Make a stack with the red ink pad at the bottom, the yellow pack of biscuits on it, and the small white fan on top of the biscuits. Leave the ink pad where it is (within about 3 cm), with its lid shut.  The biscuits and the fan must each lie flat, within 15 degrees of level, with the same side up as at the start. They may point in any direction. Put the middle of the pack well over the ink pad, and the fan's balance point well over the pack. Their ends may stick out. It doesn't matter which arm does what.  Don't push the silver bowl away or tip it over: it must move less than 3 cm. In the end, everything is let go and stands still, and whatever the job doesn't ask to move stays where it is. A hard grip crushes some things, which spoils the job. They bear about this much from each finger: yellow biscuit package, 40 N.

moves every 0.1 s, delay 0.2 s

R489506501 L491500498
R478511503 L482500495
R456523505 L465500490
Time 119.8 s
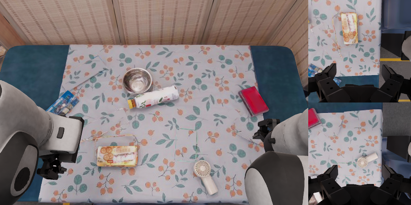C567 R568643274502600503494503400085e558561153 L443646278500600498492498400085e434561161

R436535507 L451500486
R423545508498500502500 L447500482
R418551509497499502500 L451501479
R418552510497499502500 L462502480
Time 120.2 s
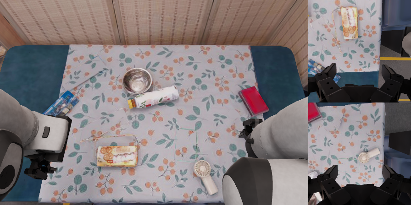C567 R554648275503600505495505400085e558560156 L432646277500600498494498400085e434562160

R419552511497500502500 L472503482
R419551511496500502500 L484503485
R418550511496500503500 L492503488
R416549512495500503500 L496503489
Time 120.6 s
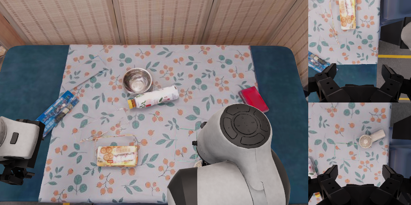C567 R530662278504600505497505400085e557556167 L422645274500600498494498400085e435563158

R414548513495500503500 L497504490
R413549514495500503500 L497504490
R414550514495500503500 L497503490
R416552515496500502500 L498503492
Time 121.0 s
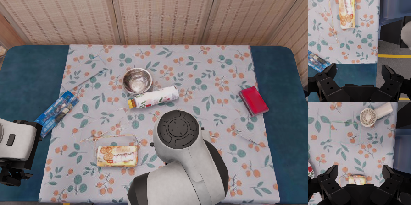C567 R507674280502600504498504400085e553554186 L422646274500600498494498400085e435563157

R417554515496500501500 L498501494
R420557515496500501500 L499500497
R422560514496500502500
R435561512496500502500
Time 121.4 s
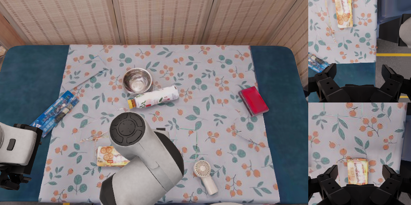C567 R484686283502600504499504400085e547557208 L421646272500600498492498400085e435564155

R448560511496500501500
R468552510
R481544509
R491528507
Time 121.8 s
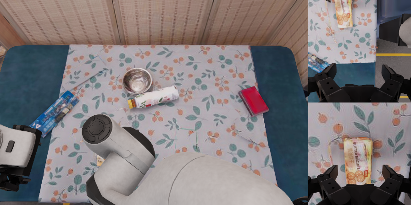C567 R467701285500600500500500400085e541565228 L421646272500600498492498400085e435565154

R495516506
R496508504
R497505504
R497505503
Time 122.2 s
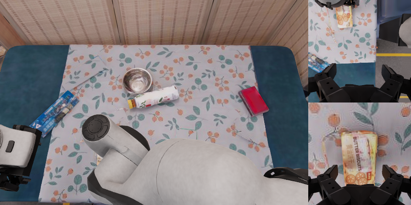C567 R466707286499600498500498400085e538569234 L421646272500600498492498400085e435565154

R498505502
R498505502
R498505501
R498505501
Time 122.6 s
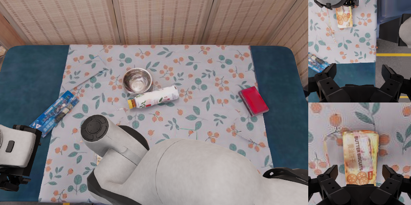C567 R466707287500600500500500400085e538570234 L421646272500600498492498400085e435565154

R499504501
R499502501
hold
hold
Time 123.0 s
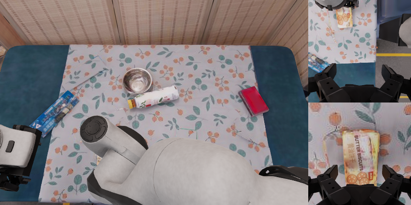C567 R465709287500600499499499400085e537570235 L421646272500600498492498400085e435565155

hold
hold
hold
hold
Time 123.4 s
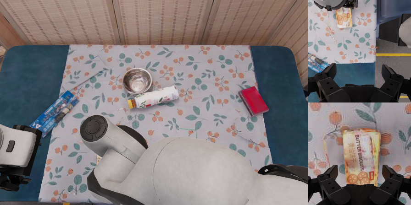C567 R465709287500600499499500400085e537571235 L421647271500600498492498400085e435564155

hold
hold
hold
hold
hold
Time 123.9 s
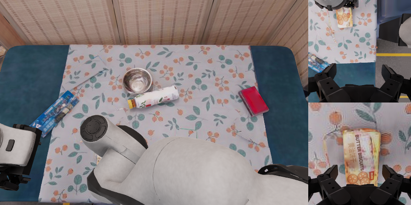C567 R465709287500600500499500400085e537571235 L421646272500600498492498400085e435564155

R497503497
R493507496
R493517496
R494527497
R496533499
R498535501
R499526503
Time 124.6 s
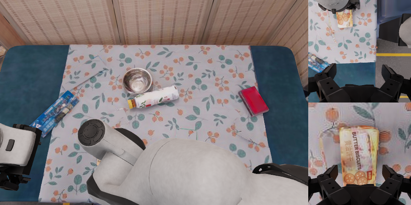C567 R464713285501600500500500400085e535572236 L421646272500600498492498400085e435564155

R501516505
R500508505
R499503505
R498502504
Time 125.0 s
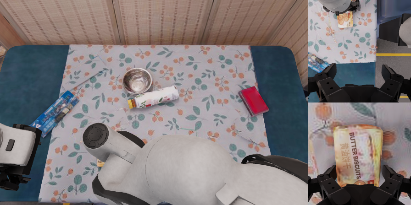C567 R464719285501600499500499400085e534575239 L421646272500600498492498400085e435564155

R499502504
R499503503
R499503502
R499503500
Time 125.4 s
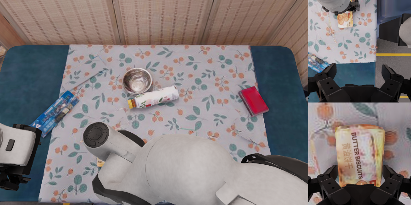C567 R464718286500600500500500400085e534576240 L421646272500600498492498400085e435564155

R499502500
hold
hold
hold
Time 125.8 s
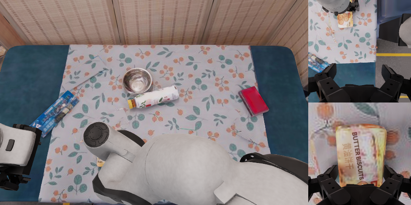C567 R464719286500600499500499400085e533576240 L421646272500600498492498400085e435564155

R500499500501500500460
R500498500501500500460
R501498499500500500460
R501499499500500500460
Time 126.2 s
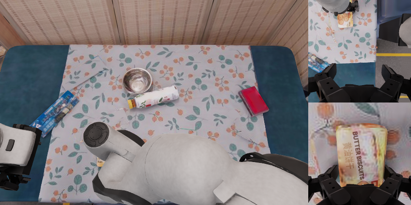C567 R464719286500600500500500400073e533576240 L421646272500600498492498400085e435564155

R502499499500500500460
R502499499500500500460
R502499499
R502499499
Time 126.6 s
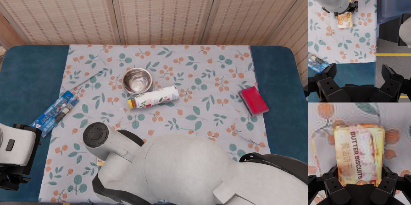C567 R464719286500600500500500400073e534575239 L421646272499600498492498400085e435564155

R501499499
R501499499
R501499499
R501499499
R501499499
R501499499
R501499499
R502488499
R502478499
R516462505
R530447510
R553448517
R570454522
R581469524
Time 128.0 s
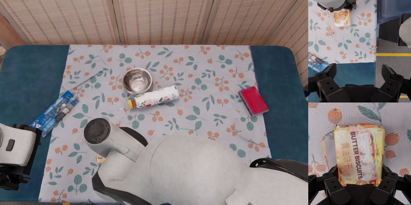C567 R468710290499600501499501400073e538571236 L421646272499600498492498400085e435564155

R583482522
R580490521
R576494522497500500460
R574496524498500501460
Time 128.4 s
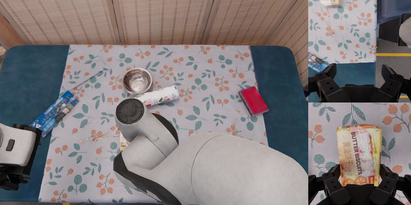C567 R493703300501600502499502400063e548565230 L421646272499600498492498400085e435564155

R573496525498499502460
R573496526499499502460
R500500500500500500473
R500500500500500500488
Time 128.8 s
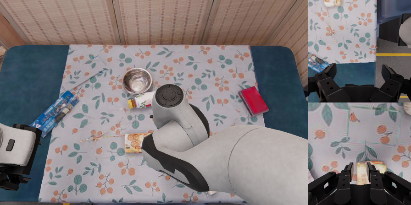C567 R518703309502600501499501400012e554563230 L421646272499600498492498400085e435564155

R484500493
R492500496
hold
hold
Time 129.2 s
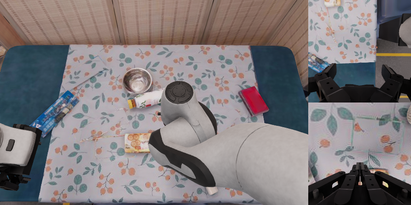C567 R517703309502600501499501400002e555563230 L421646272499600498492498400085e435564155

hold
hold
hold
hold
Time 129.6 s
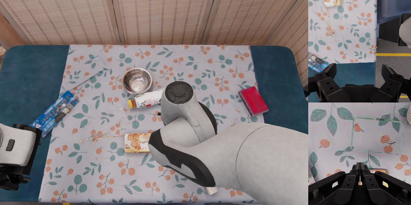C567 R518703309502600501499501400002e555563230 L421646272499600498492498400085e435564155

R487499495500499500540
R475499491499499501540
R452500483499497501540
R433501477499495502540
R428506475499494502540
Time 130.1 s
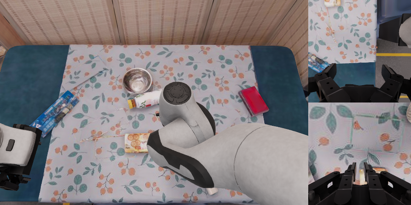C567 R514703308502600501500501400029e553563230 L421646272499600498492498400085e435564155

R431511478498495501540
R450518487498496501531
R467524497498498501518
R483522505499499501505
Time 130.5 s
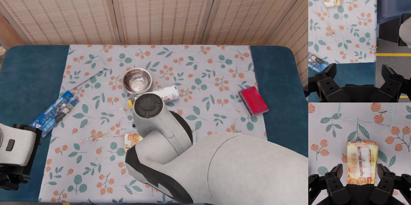C567 R493704298500600500506500400082e548564230 L421646272499600498492498400085e435564155

R491518509
R494512510
R495507510
R495505509
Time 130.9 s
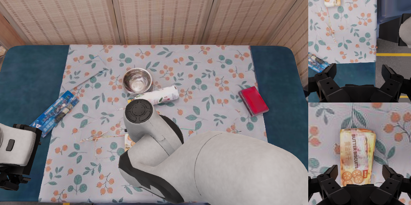C567 R491708297499600499507499400085e546566232 L421646272499600498492498400085e435564155

R495504508
R495505507
R496505504
R498504502
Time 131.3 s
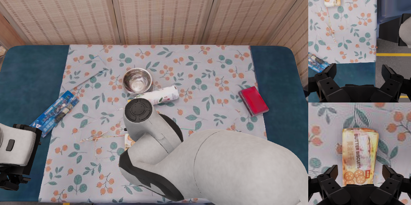C567 R490708299499600500507500400085e546567234 L421646272499600498492498400085e435564155

R499502501
hold
R500498499
R501497499
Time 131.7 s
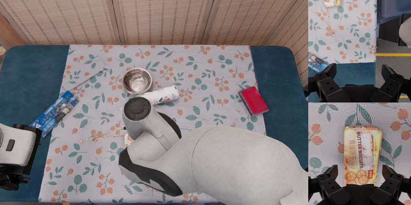C567 R490709300499600500507500400085e546568235 L421646272499600498492498400085e435564155

R501498498
R502498499
R502498499
R502498499
R502498499
R502498499
R500504498500504499500
R499510497500508499500
R499519497500507499500
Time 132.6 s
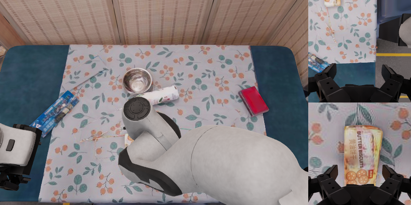C567 R489710300499600500506500400085e545568236 L421646272499600498492498400085e435564155

R498526497500504500500
R498529497
R497530499
R499523499
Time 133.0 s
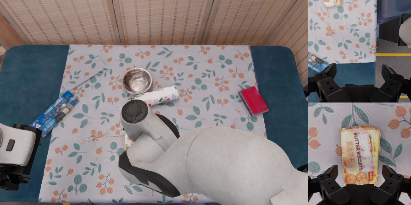C567 R490713299502600500500500400085e544570237 L421646272499600498492498400085e435564155

R500515500
R499509502
R498506502
R497505502
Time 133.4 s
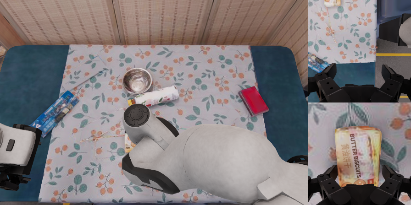C567 R491717298501600500500500400085e543572239 L421646272499600498492498400085e435564155

R497505501
R497505501
R497505501
R497505501
R498505500
R499504500
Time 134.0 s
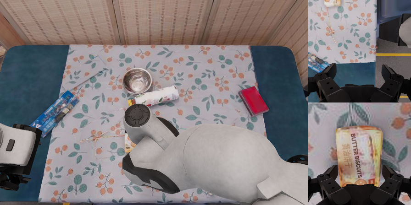C567 R490718299501600500500500400085e543572239 L421646272499600498492498400085e435564155

R500502501
hold
R500499502
R500499502
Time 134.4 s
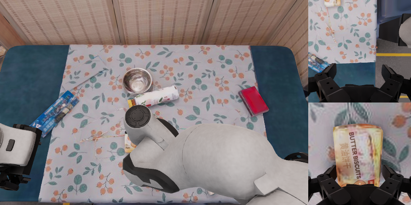C567 R490719298500600500500500400085e543573240 L421646272499600498492498400085e435564155

R500499502
hold
hold
hold
hold
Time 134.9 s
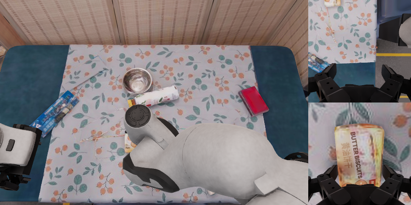C567 R490719299500600500500500400085e543573240 L421646272499600498492498400085e435564155

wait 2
R500499499499500500460
R500498499499500500460
R500498499499500500460
R500500499499500500460
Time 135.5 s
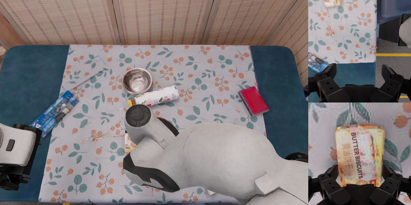C567 R490718299500600500500500400072e543573240 L421646272500600498492498400085e435564155

R500501498499500500460
R500501498499500500460
R500501498499500500460
R500501498
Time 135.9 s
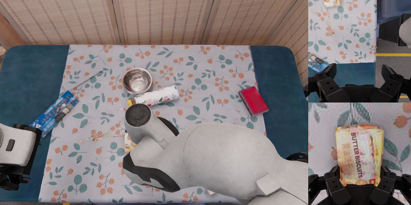C567 R490718299500600500500500400069e543572240 L421646272500600498492498400085e435564155

R500501498
R500501498
R500501498
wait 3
R500490499
R500480499
R513463505
R526447512
R549443522
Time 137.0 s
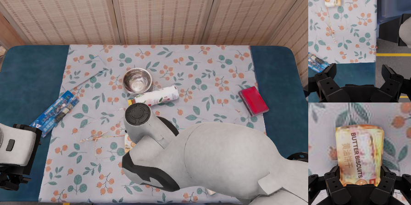C567 R490717298500600497500497400069e545571239 L421646272500600498492498400085e435564155

R566446527504501499490
R578460526504501499490
R581473523503501499490
R581483521
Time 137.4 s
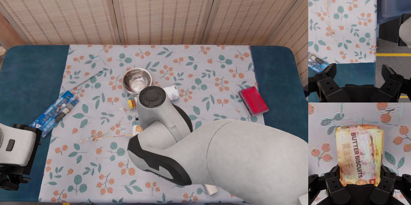C567 R505705308499600498500498400069e551567235 L421646272500600498492498400085e435564155

R580488522
R578489523
R577489525
R575488528
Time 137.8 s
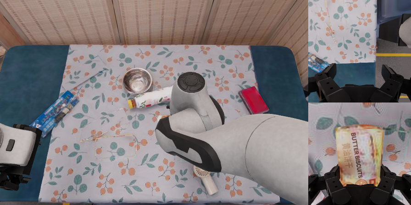C567 R530704315500600497501497400069e559565233 L421646272500600498492498400085e435564155

R574488531
R573489533
R572492535
R572494536
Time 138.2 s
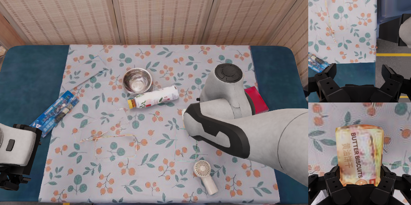C567 R554703322500600498501498400069e566566234 L421646272500600498492498400085e435564155

R572496538
R573497538
R573497539
R573498540
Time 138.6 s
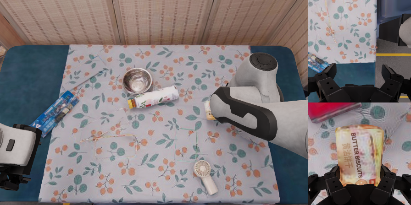C567 R580702331500600498501498400069e574570238 L421646272500600498492498400085e435564155

R572499540
R564502537
R557505535
R540509528
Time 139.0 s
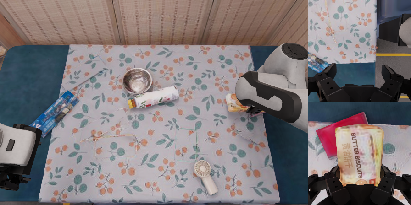C567 R600704339500600498500498400069e581576243 L421646272500600498492498400085e435564155

R526511523
R513505517
R505498513
R503491510
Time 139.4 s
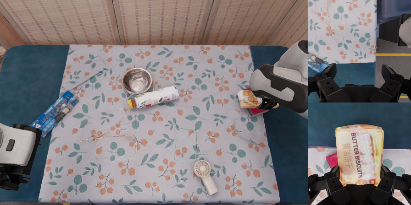C567 R610710343499600498500498400069e586582248 L421646272500600498492498400085e435564155

R502486509
R501487507
R500490503
R500493498
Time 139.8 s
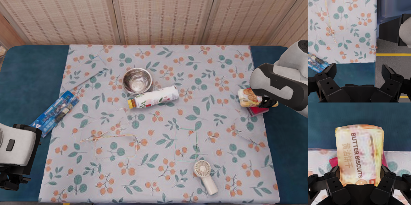C567 R611709346499600499500499400069e586584249 L421646272500600498492498400085e435564155

R500496496
R500498495
R500500495
R500501495
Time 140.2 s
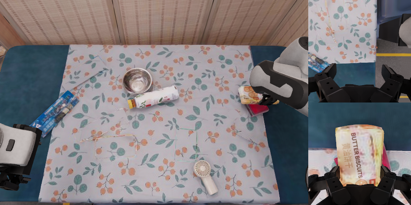C567 R611707347500600500500500400069e585583249 L421646272500600498492498400085e435564155

R499501496
R499500497
hold
hold
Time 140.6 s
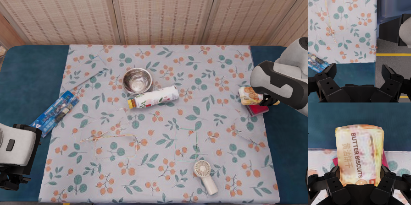C567 R611708346500600499500499400069e585583249 L421646272500600498492498400085e435564155

hold
hold
hold
hold
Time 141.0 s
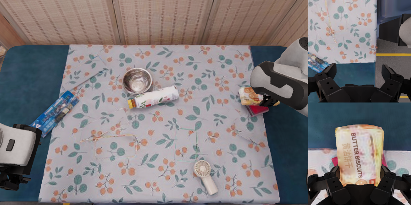C567 R611707346500600499500499400069e585583249 L421646272500600498492498400085e435564155

hold
R500508502
R499514503
R499519504
R499523505
R500523506
R501522506
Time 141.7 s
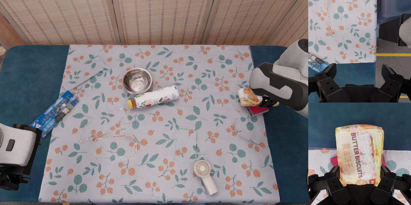C567 R610709345500600499500499400069e585583249 L421646272500600498492498400085e435564155

R502517506
R502512506
R503508507
R503507507
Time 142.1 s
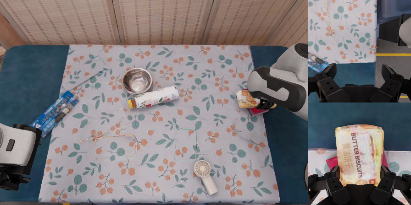C567 R610713345499600499500499400069e586585250 L421646272500600498492498400085e435564155

R503506507
R503506507
R503506506500500500516
R502506505500500500516
R502504505500500500516
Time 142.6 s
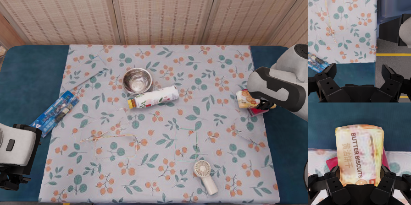C567 R610714345499600499500499400069e586585250 L421646272500600498492498400085e435564155

R501502503500500500511
R501501502
hold
R501491498
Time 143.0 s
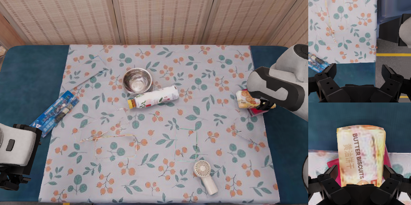C567 R611715346499600500499500400085e586586251 L421646272500600498492498400085e435564155

R502481496
R501468496
R501457494
R488453476499503500500
R475454457499506501500
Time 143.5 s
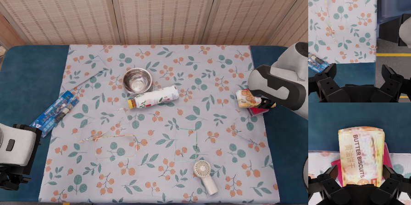C567 R612711347500600501499501400085e585584249 L421646272500600498492498400085e435564155

R458466433498513501500
R446476414498520501500
R439484405498526500500
R438489400499530500500
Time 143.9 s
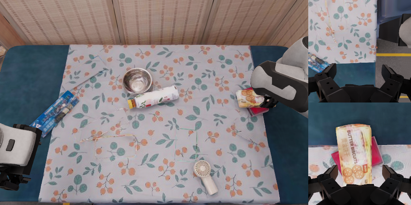C567 R605701339500600500491500400085e581575242 L421646272500600498492498400085e435564155

R441491399500534500500
R444491400500536499500
R446491401500537499500
R447491402500537499500
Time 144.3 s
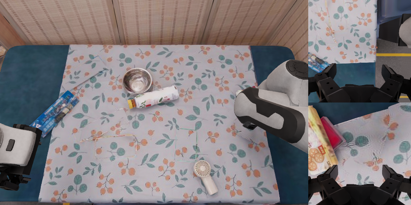C567 R587700316499600499460499408085e572563228 L421646272500600498492498400085e435564155

R447491404501537499500
R447492404501536499500
R448495405501533499500
R450497407501530498500
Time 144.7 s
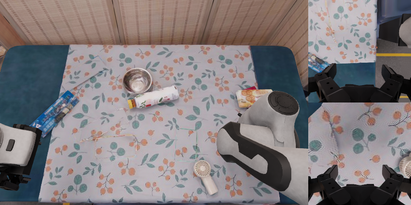C567 R568700290498600498427497432085e562555209 L421646272500600498492498400085e435564155

R458503416502524498500
R466508426502520497500
R480513444502514497500
R491517459501509497500
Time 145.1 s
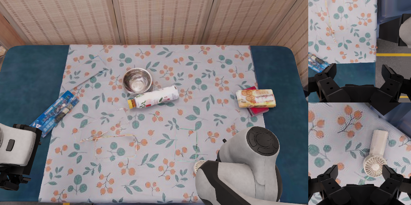C567 R554701271498600498414497449085e557553197 L421646272500600498492498400085e435564155

R499514474501506498500
R504509483501504498500
R507506487500503498500
R510505489e498500498
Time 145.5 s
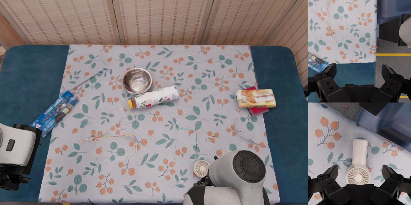C567 R549704264498600500411498455085e554553192 L421646272500600498492498400085e435564155

R511504489e502500498
R510504489
R508504489
R506503492
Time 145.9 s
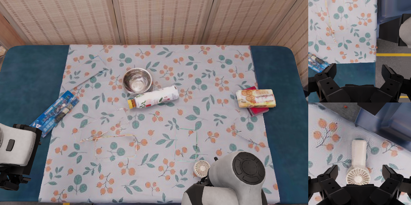C567 R550704263498600499410498457085e552553192 L421646272500600498492498400085e435564155

R505501495e502500497
R502498499e504500497
R501497500e505499497
R501497500
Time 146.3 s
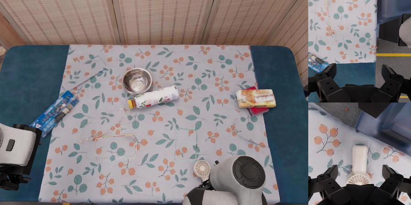C567 R551706261500600499410500456085e552553192 L421646272500600498492498400085e435564155

R499498499
R499499499
R499499498e503500498
R500500497e504500500
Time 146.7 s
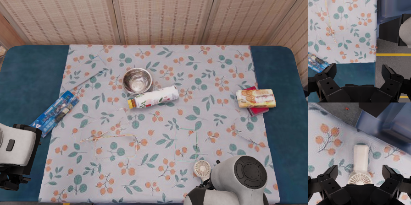C567 R551705261500600500410500456085e552553191 L421646272500600498492498400085e435564155

R500501497
R500501496
R500502496
R498509497499503500477
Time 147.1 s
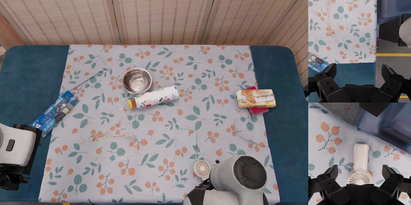C567 R551705262500600500410500456085e552553191 L421646272500600498492498400085e435564155

R496516498499505500477
R497525499500505500479
R497534502500504501495
R497536503500502502500
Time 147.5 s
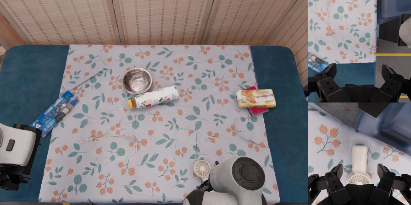C567 R551706260501600500409501458062e553553194 L421646272500600498492498400085e435564155

R497537501499502503500
R495528502499502504500
R493519504499503505500
R494511508500502505500
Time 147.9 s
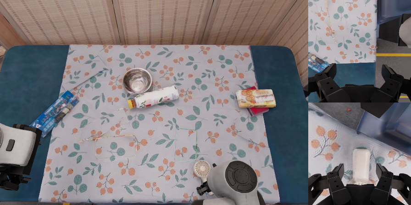C567 R552714259504600499409503458062e555554204 L421646272500600498492498400085e435564155

R494506511502501504500
R494504513502501503500
R495504513502501503500
R496504510501502503460
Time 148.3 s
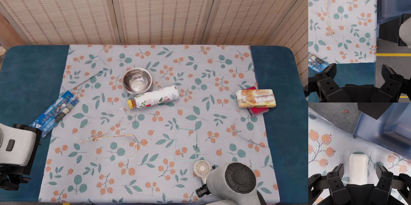C567 R552715258502600499409502459062e558555209 L421646272500600498492498400085e435564155

R496504508500501503460
R497503506500501502460
R497502504499500501460
R498501501499499501467
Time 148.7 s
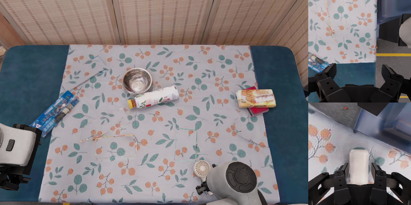C567 R551716261500600500408500460033e559555211 L421646272500600498492498400085e435564155

R498501500499499500466
R498501499499499500466
R498501499
R498501499
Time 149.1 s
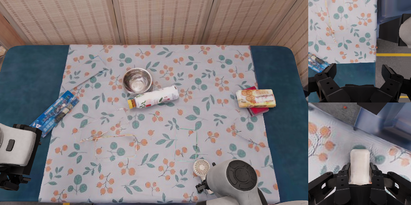C567 R551716261500600500408500460034e559556212 L421646272500600498492498400085e435564155

R498501499
R498501499
R498501499
R498501499
R498501499
R499501499
R499491499
R499481499
R503460504499496500490e471491429
R507440509500492499490
R520429526503487498490
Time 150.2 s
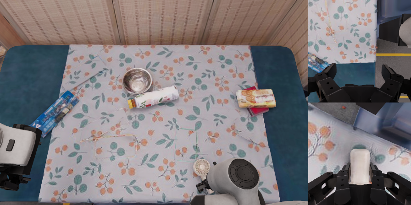C567 R551715261498600497408497461034e557555207 L421646272500600498492498400085e435564155

R532426538505484497490
R542440547505481498490
R549457551503478498490
R552476555501476498490
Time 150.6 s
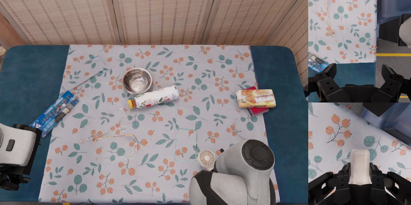C567 R558698272498600499415498448034e554553196 L421646272500600498492498400085e435564155

R552489557499474499490
R548498560498472500490
R545502563497471501490
R544502565497470501490
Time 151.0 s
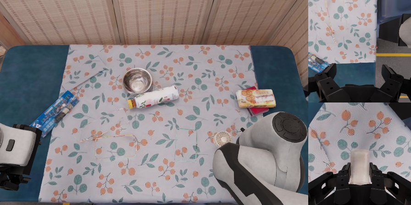C567 R575692289501600502431502428034e559554201 L421646272500600498492498400085e435564155

R545499566497470500490
R545496567498470500490
R545493568499471499490
R544491568499472499490
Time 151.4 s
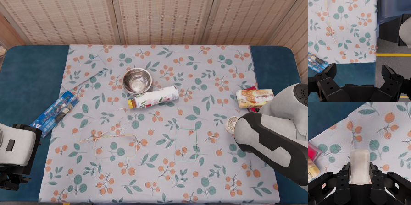C567 R591695307499600501455500411034e571559218 L421646272500600498492498400085e435564155

R544490569499473499490
R543491569499475499490
R542491569499477499490
R537495563500481499490
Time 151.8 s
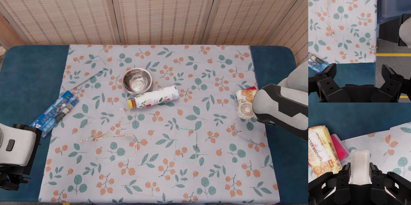C567 R606696325498600500479500402034e581567231 L421646272500600498492498400085e435564155

R531497557500484498490
R519499544500489498490
R509498532499492498490
R500491521499494498490
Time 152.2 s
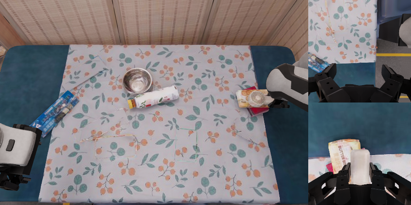C567 R620702341498600500495500400034e590579242 L421646272500600498492498400085e435564155

R495482514500495498490
R493475510500496498490
R492472508500497498490
R491471507500497498490
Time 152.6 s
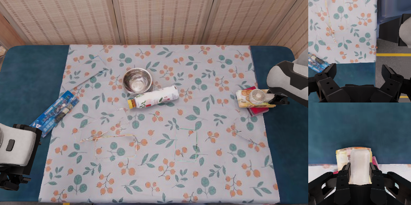C567 R622706343498600500497500400034e593584246 L421646272500600498492498400085e435564155

R491472507500497498490
R490475505500497498490
R491480502
R494487498
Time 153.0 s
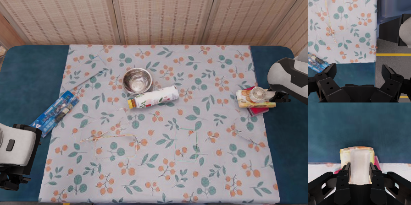C567 R621702346498600500499500400034e592583245 L421646272500600498492498400085e435564155

R498496496
R501502495
R501506495
R502506496
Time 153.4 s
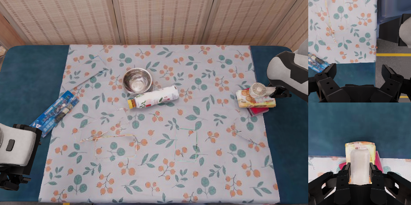C567 R619698346499600499500499400034e590581245 L421646272500600498492498400085e435564155

R503503498
R503501500
R502500502
R501500503
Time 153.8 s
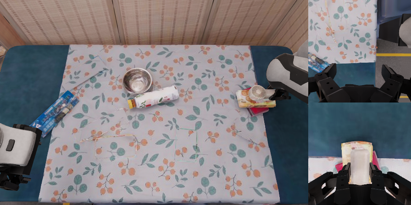C567 R619699345499600498500498400034e590581244 L421646272500600498492498400085e435564155

R500500502
hold
hold
hold
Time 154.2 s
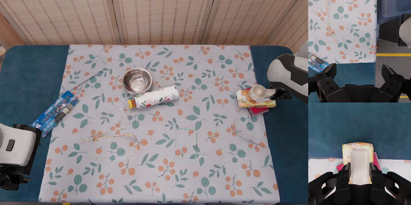C567 R620699345499600499500499400034e590581244 L421646272500600498492498400085e435564155

hold
R498506502
R497513504
R497518504
R497522505
R498522505
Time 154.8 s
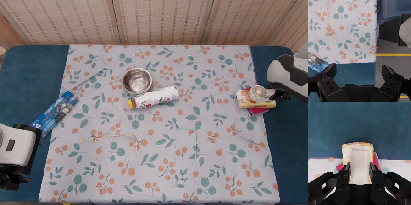C567 R619700345499600500500500400034e591581245 L421646272500600498492498400085e435564155

R498519505
R499514504
R500509504
R501505504
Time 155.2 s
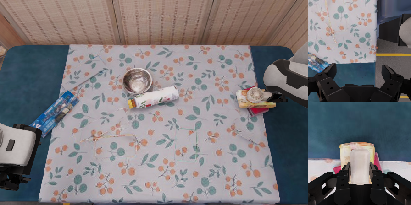C567 R619705345499600500500500400034e591583246 L421646272500600498492498400085e435564155

R501504504
R501504504
R501504504
R501504504
R501504504
R501504504
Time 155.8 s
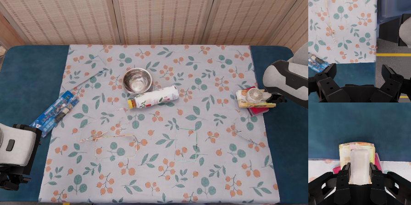C567 R619705345499600500500500400034e591583246 L421646272500600498492498400085e435564155

R500503504
R501501504
R501500504
R501499502
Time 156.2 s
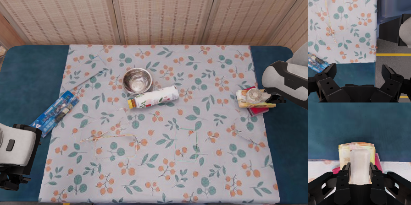C567 R619706345499600500500500400034e591584247 L421646272500600498492498400085e435564155

hold
hold
hold
R500499499500500500540
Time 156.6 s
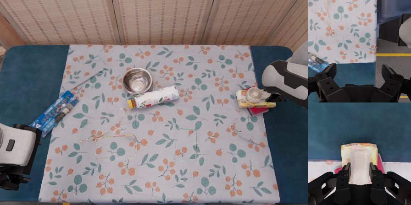C567 R619706346500600500500500400034e591584247 L421646272500600498492498400085e435564155

R500498499500500500540
R500497499500500500540
R500497499500500500540
R499483498499500500529
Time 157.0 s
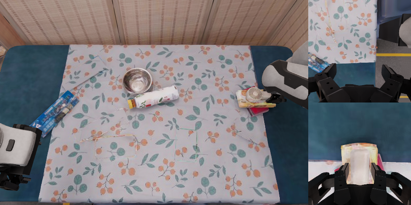C567 R619706346500600500500500400056e591584247 L421646272500600498492498400085e435564155

R499470498499500500516
R499447497
R497428496
R495429494
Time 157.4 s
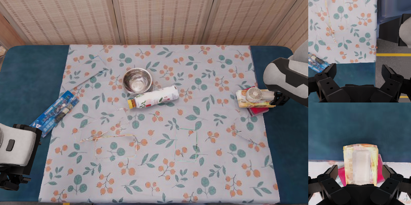C567 R620702347500600500499500400085e590582246 L421646272500600498492498400085e435564155

R493438493
R491462491
R491483492500500504500
R491497492500500505500
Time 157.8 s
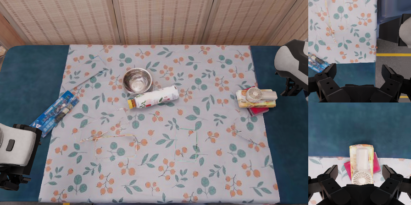C567 R621682348504600500500500400085e588577242 L421646272500600498492498400085e435564155

R490502493500500505500
R490502493500500505500
R491502493500500505500
R492501494500500504500
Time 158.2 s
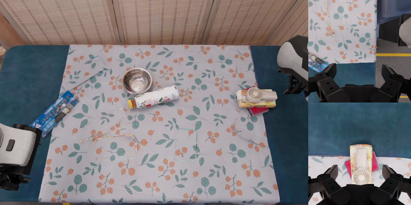C567 R621681347504600499499499400085e587576240 L421646272500600498492498400085e435564155

R495500495500499503500
R497498496
R499497497
R499496498
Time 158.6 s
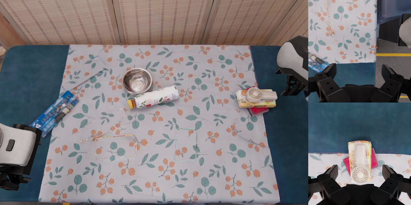C567 R619682346500600499499499400085e587575240 L421646272500600498492498400085e435564155

R500496498
R499497498
hold
hold
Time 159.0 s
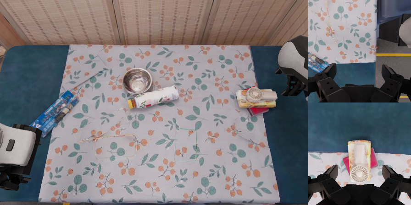C567 R619681346500600500500500400085e587575239 L421646272500600498492498400085e435564155

hold
hold
hold
hold
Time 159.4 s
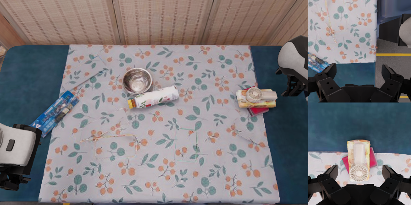C567 R619681345500600499500499400085e587574239 L421646272500600498492498400085e435564155

hold
hold
hold
hold
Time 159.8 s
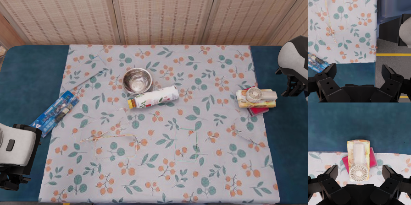C567 R619681345500600499500499400085e587574239 L421646272500600498492498400085e435564155

hold
hold
hold
hold
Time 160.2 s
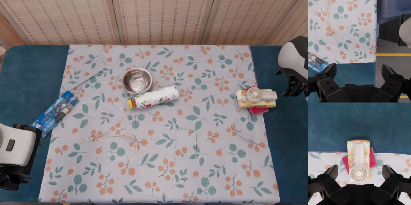C567 R619681345500600499500499400085e587574239 L421646272500600498492498400085e435564155

hold
hold
hold
hold
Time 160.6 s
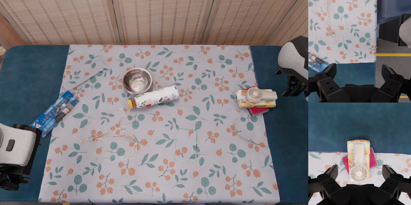C567 R619681345500600499500499400085e587574239 L421646272500600498492498400085e435564155

done
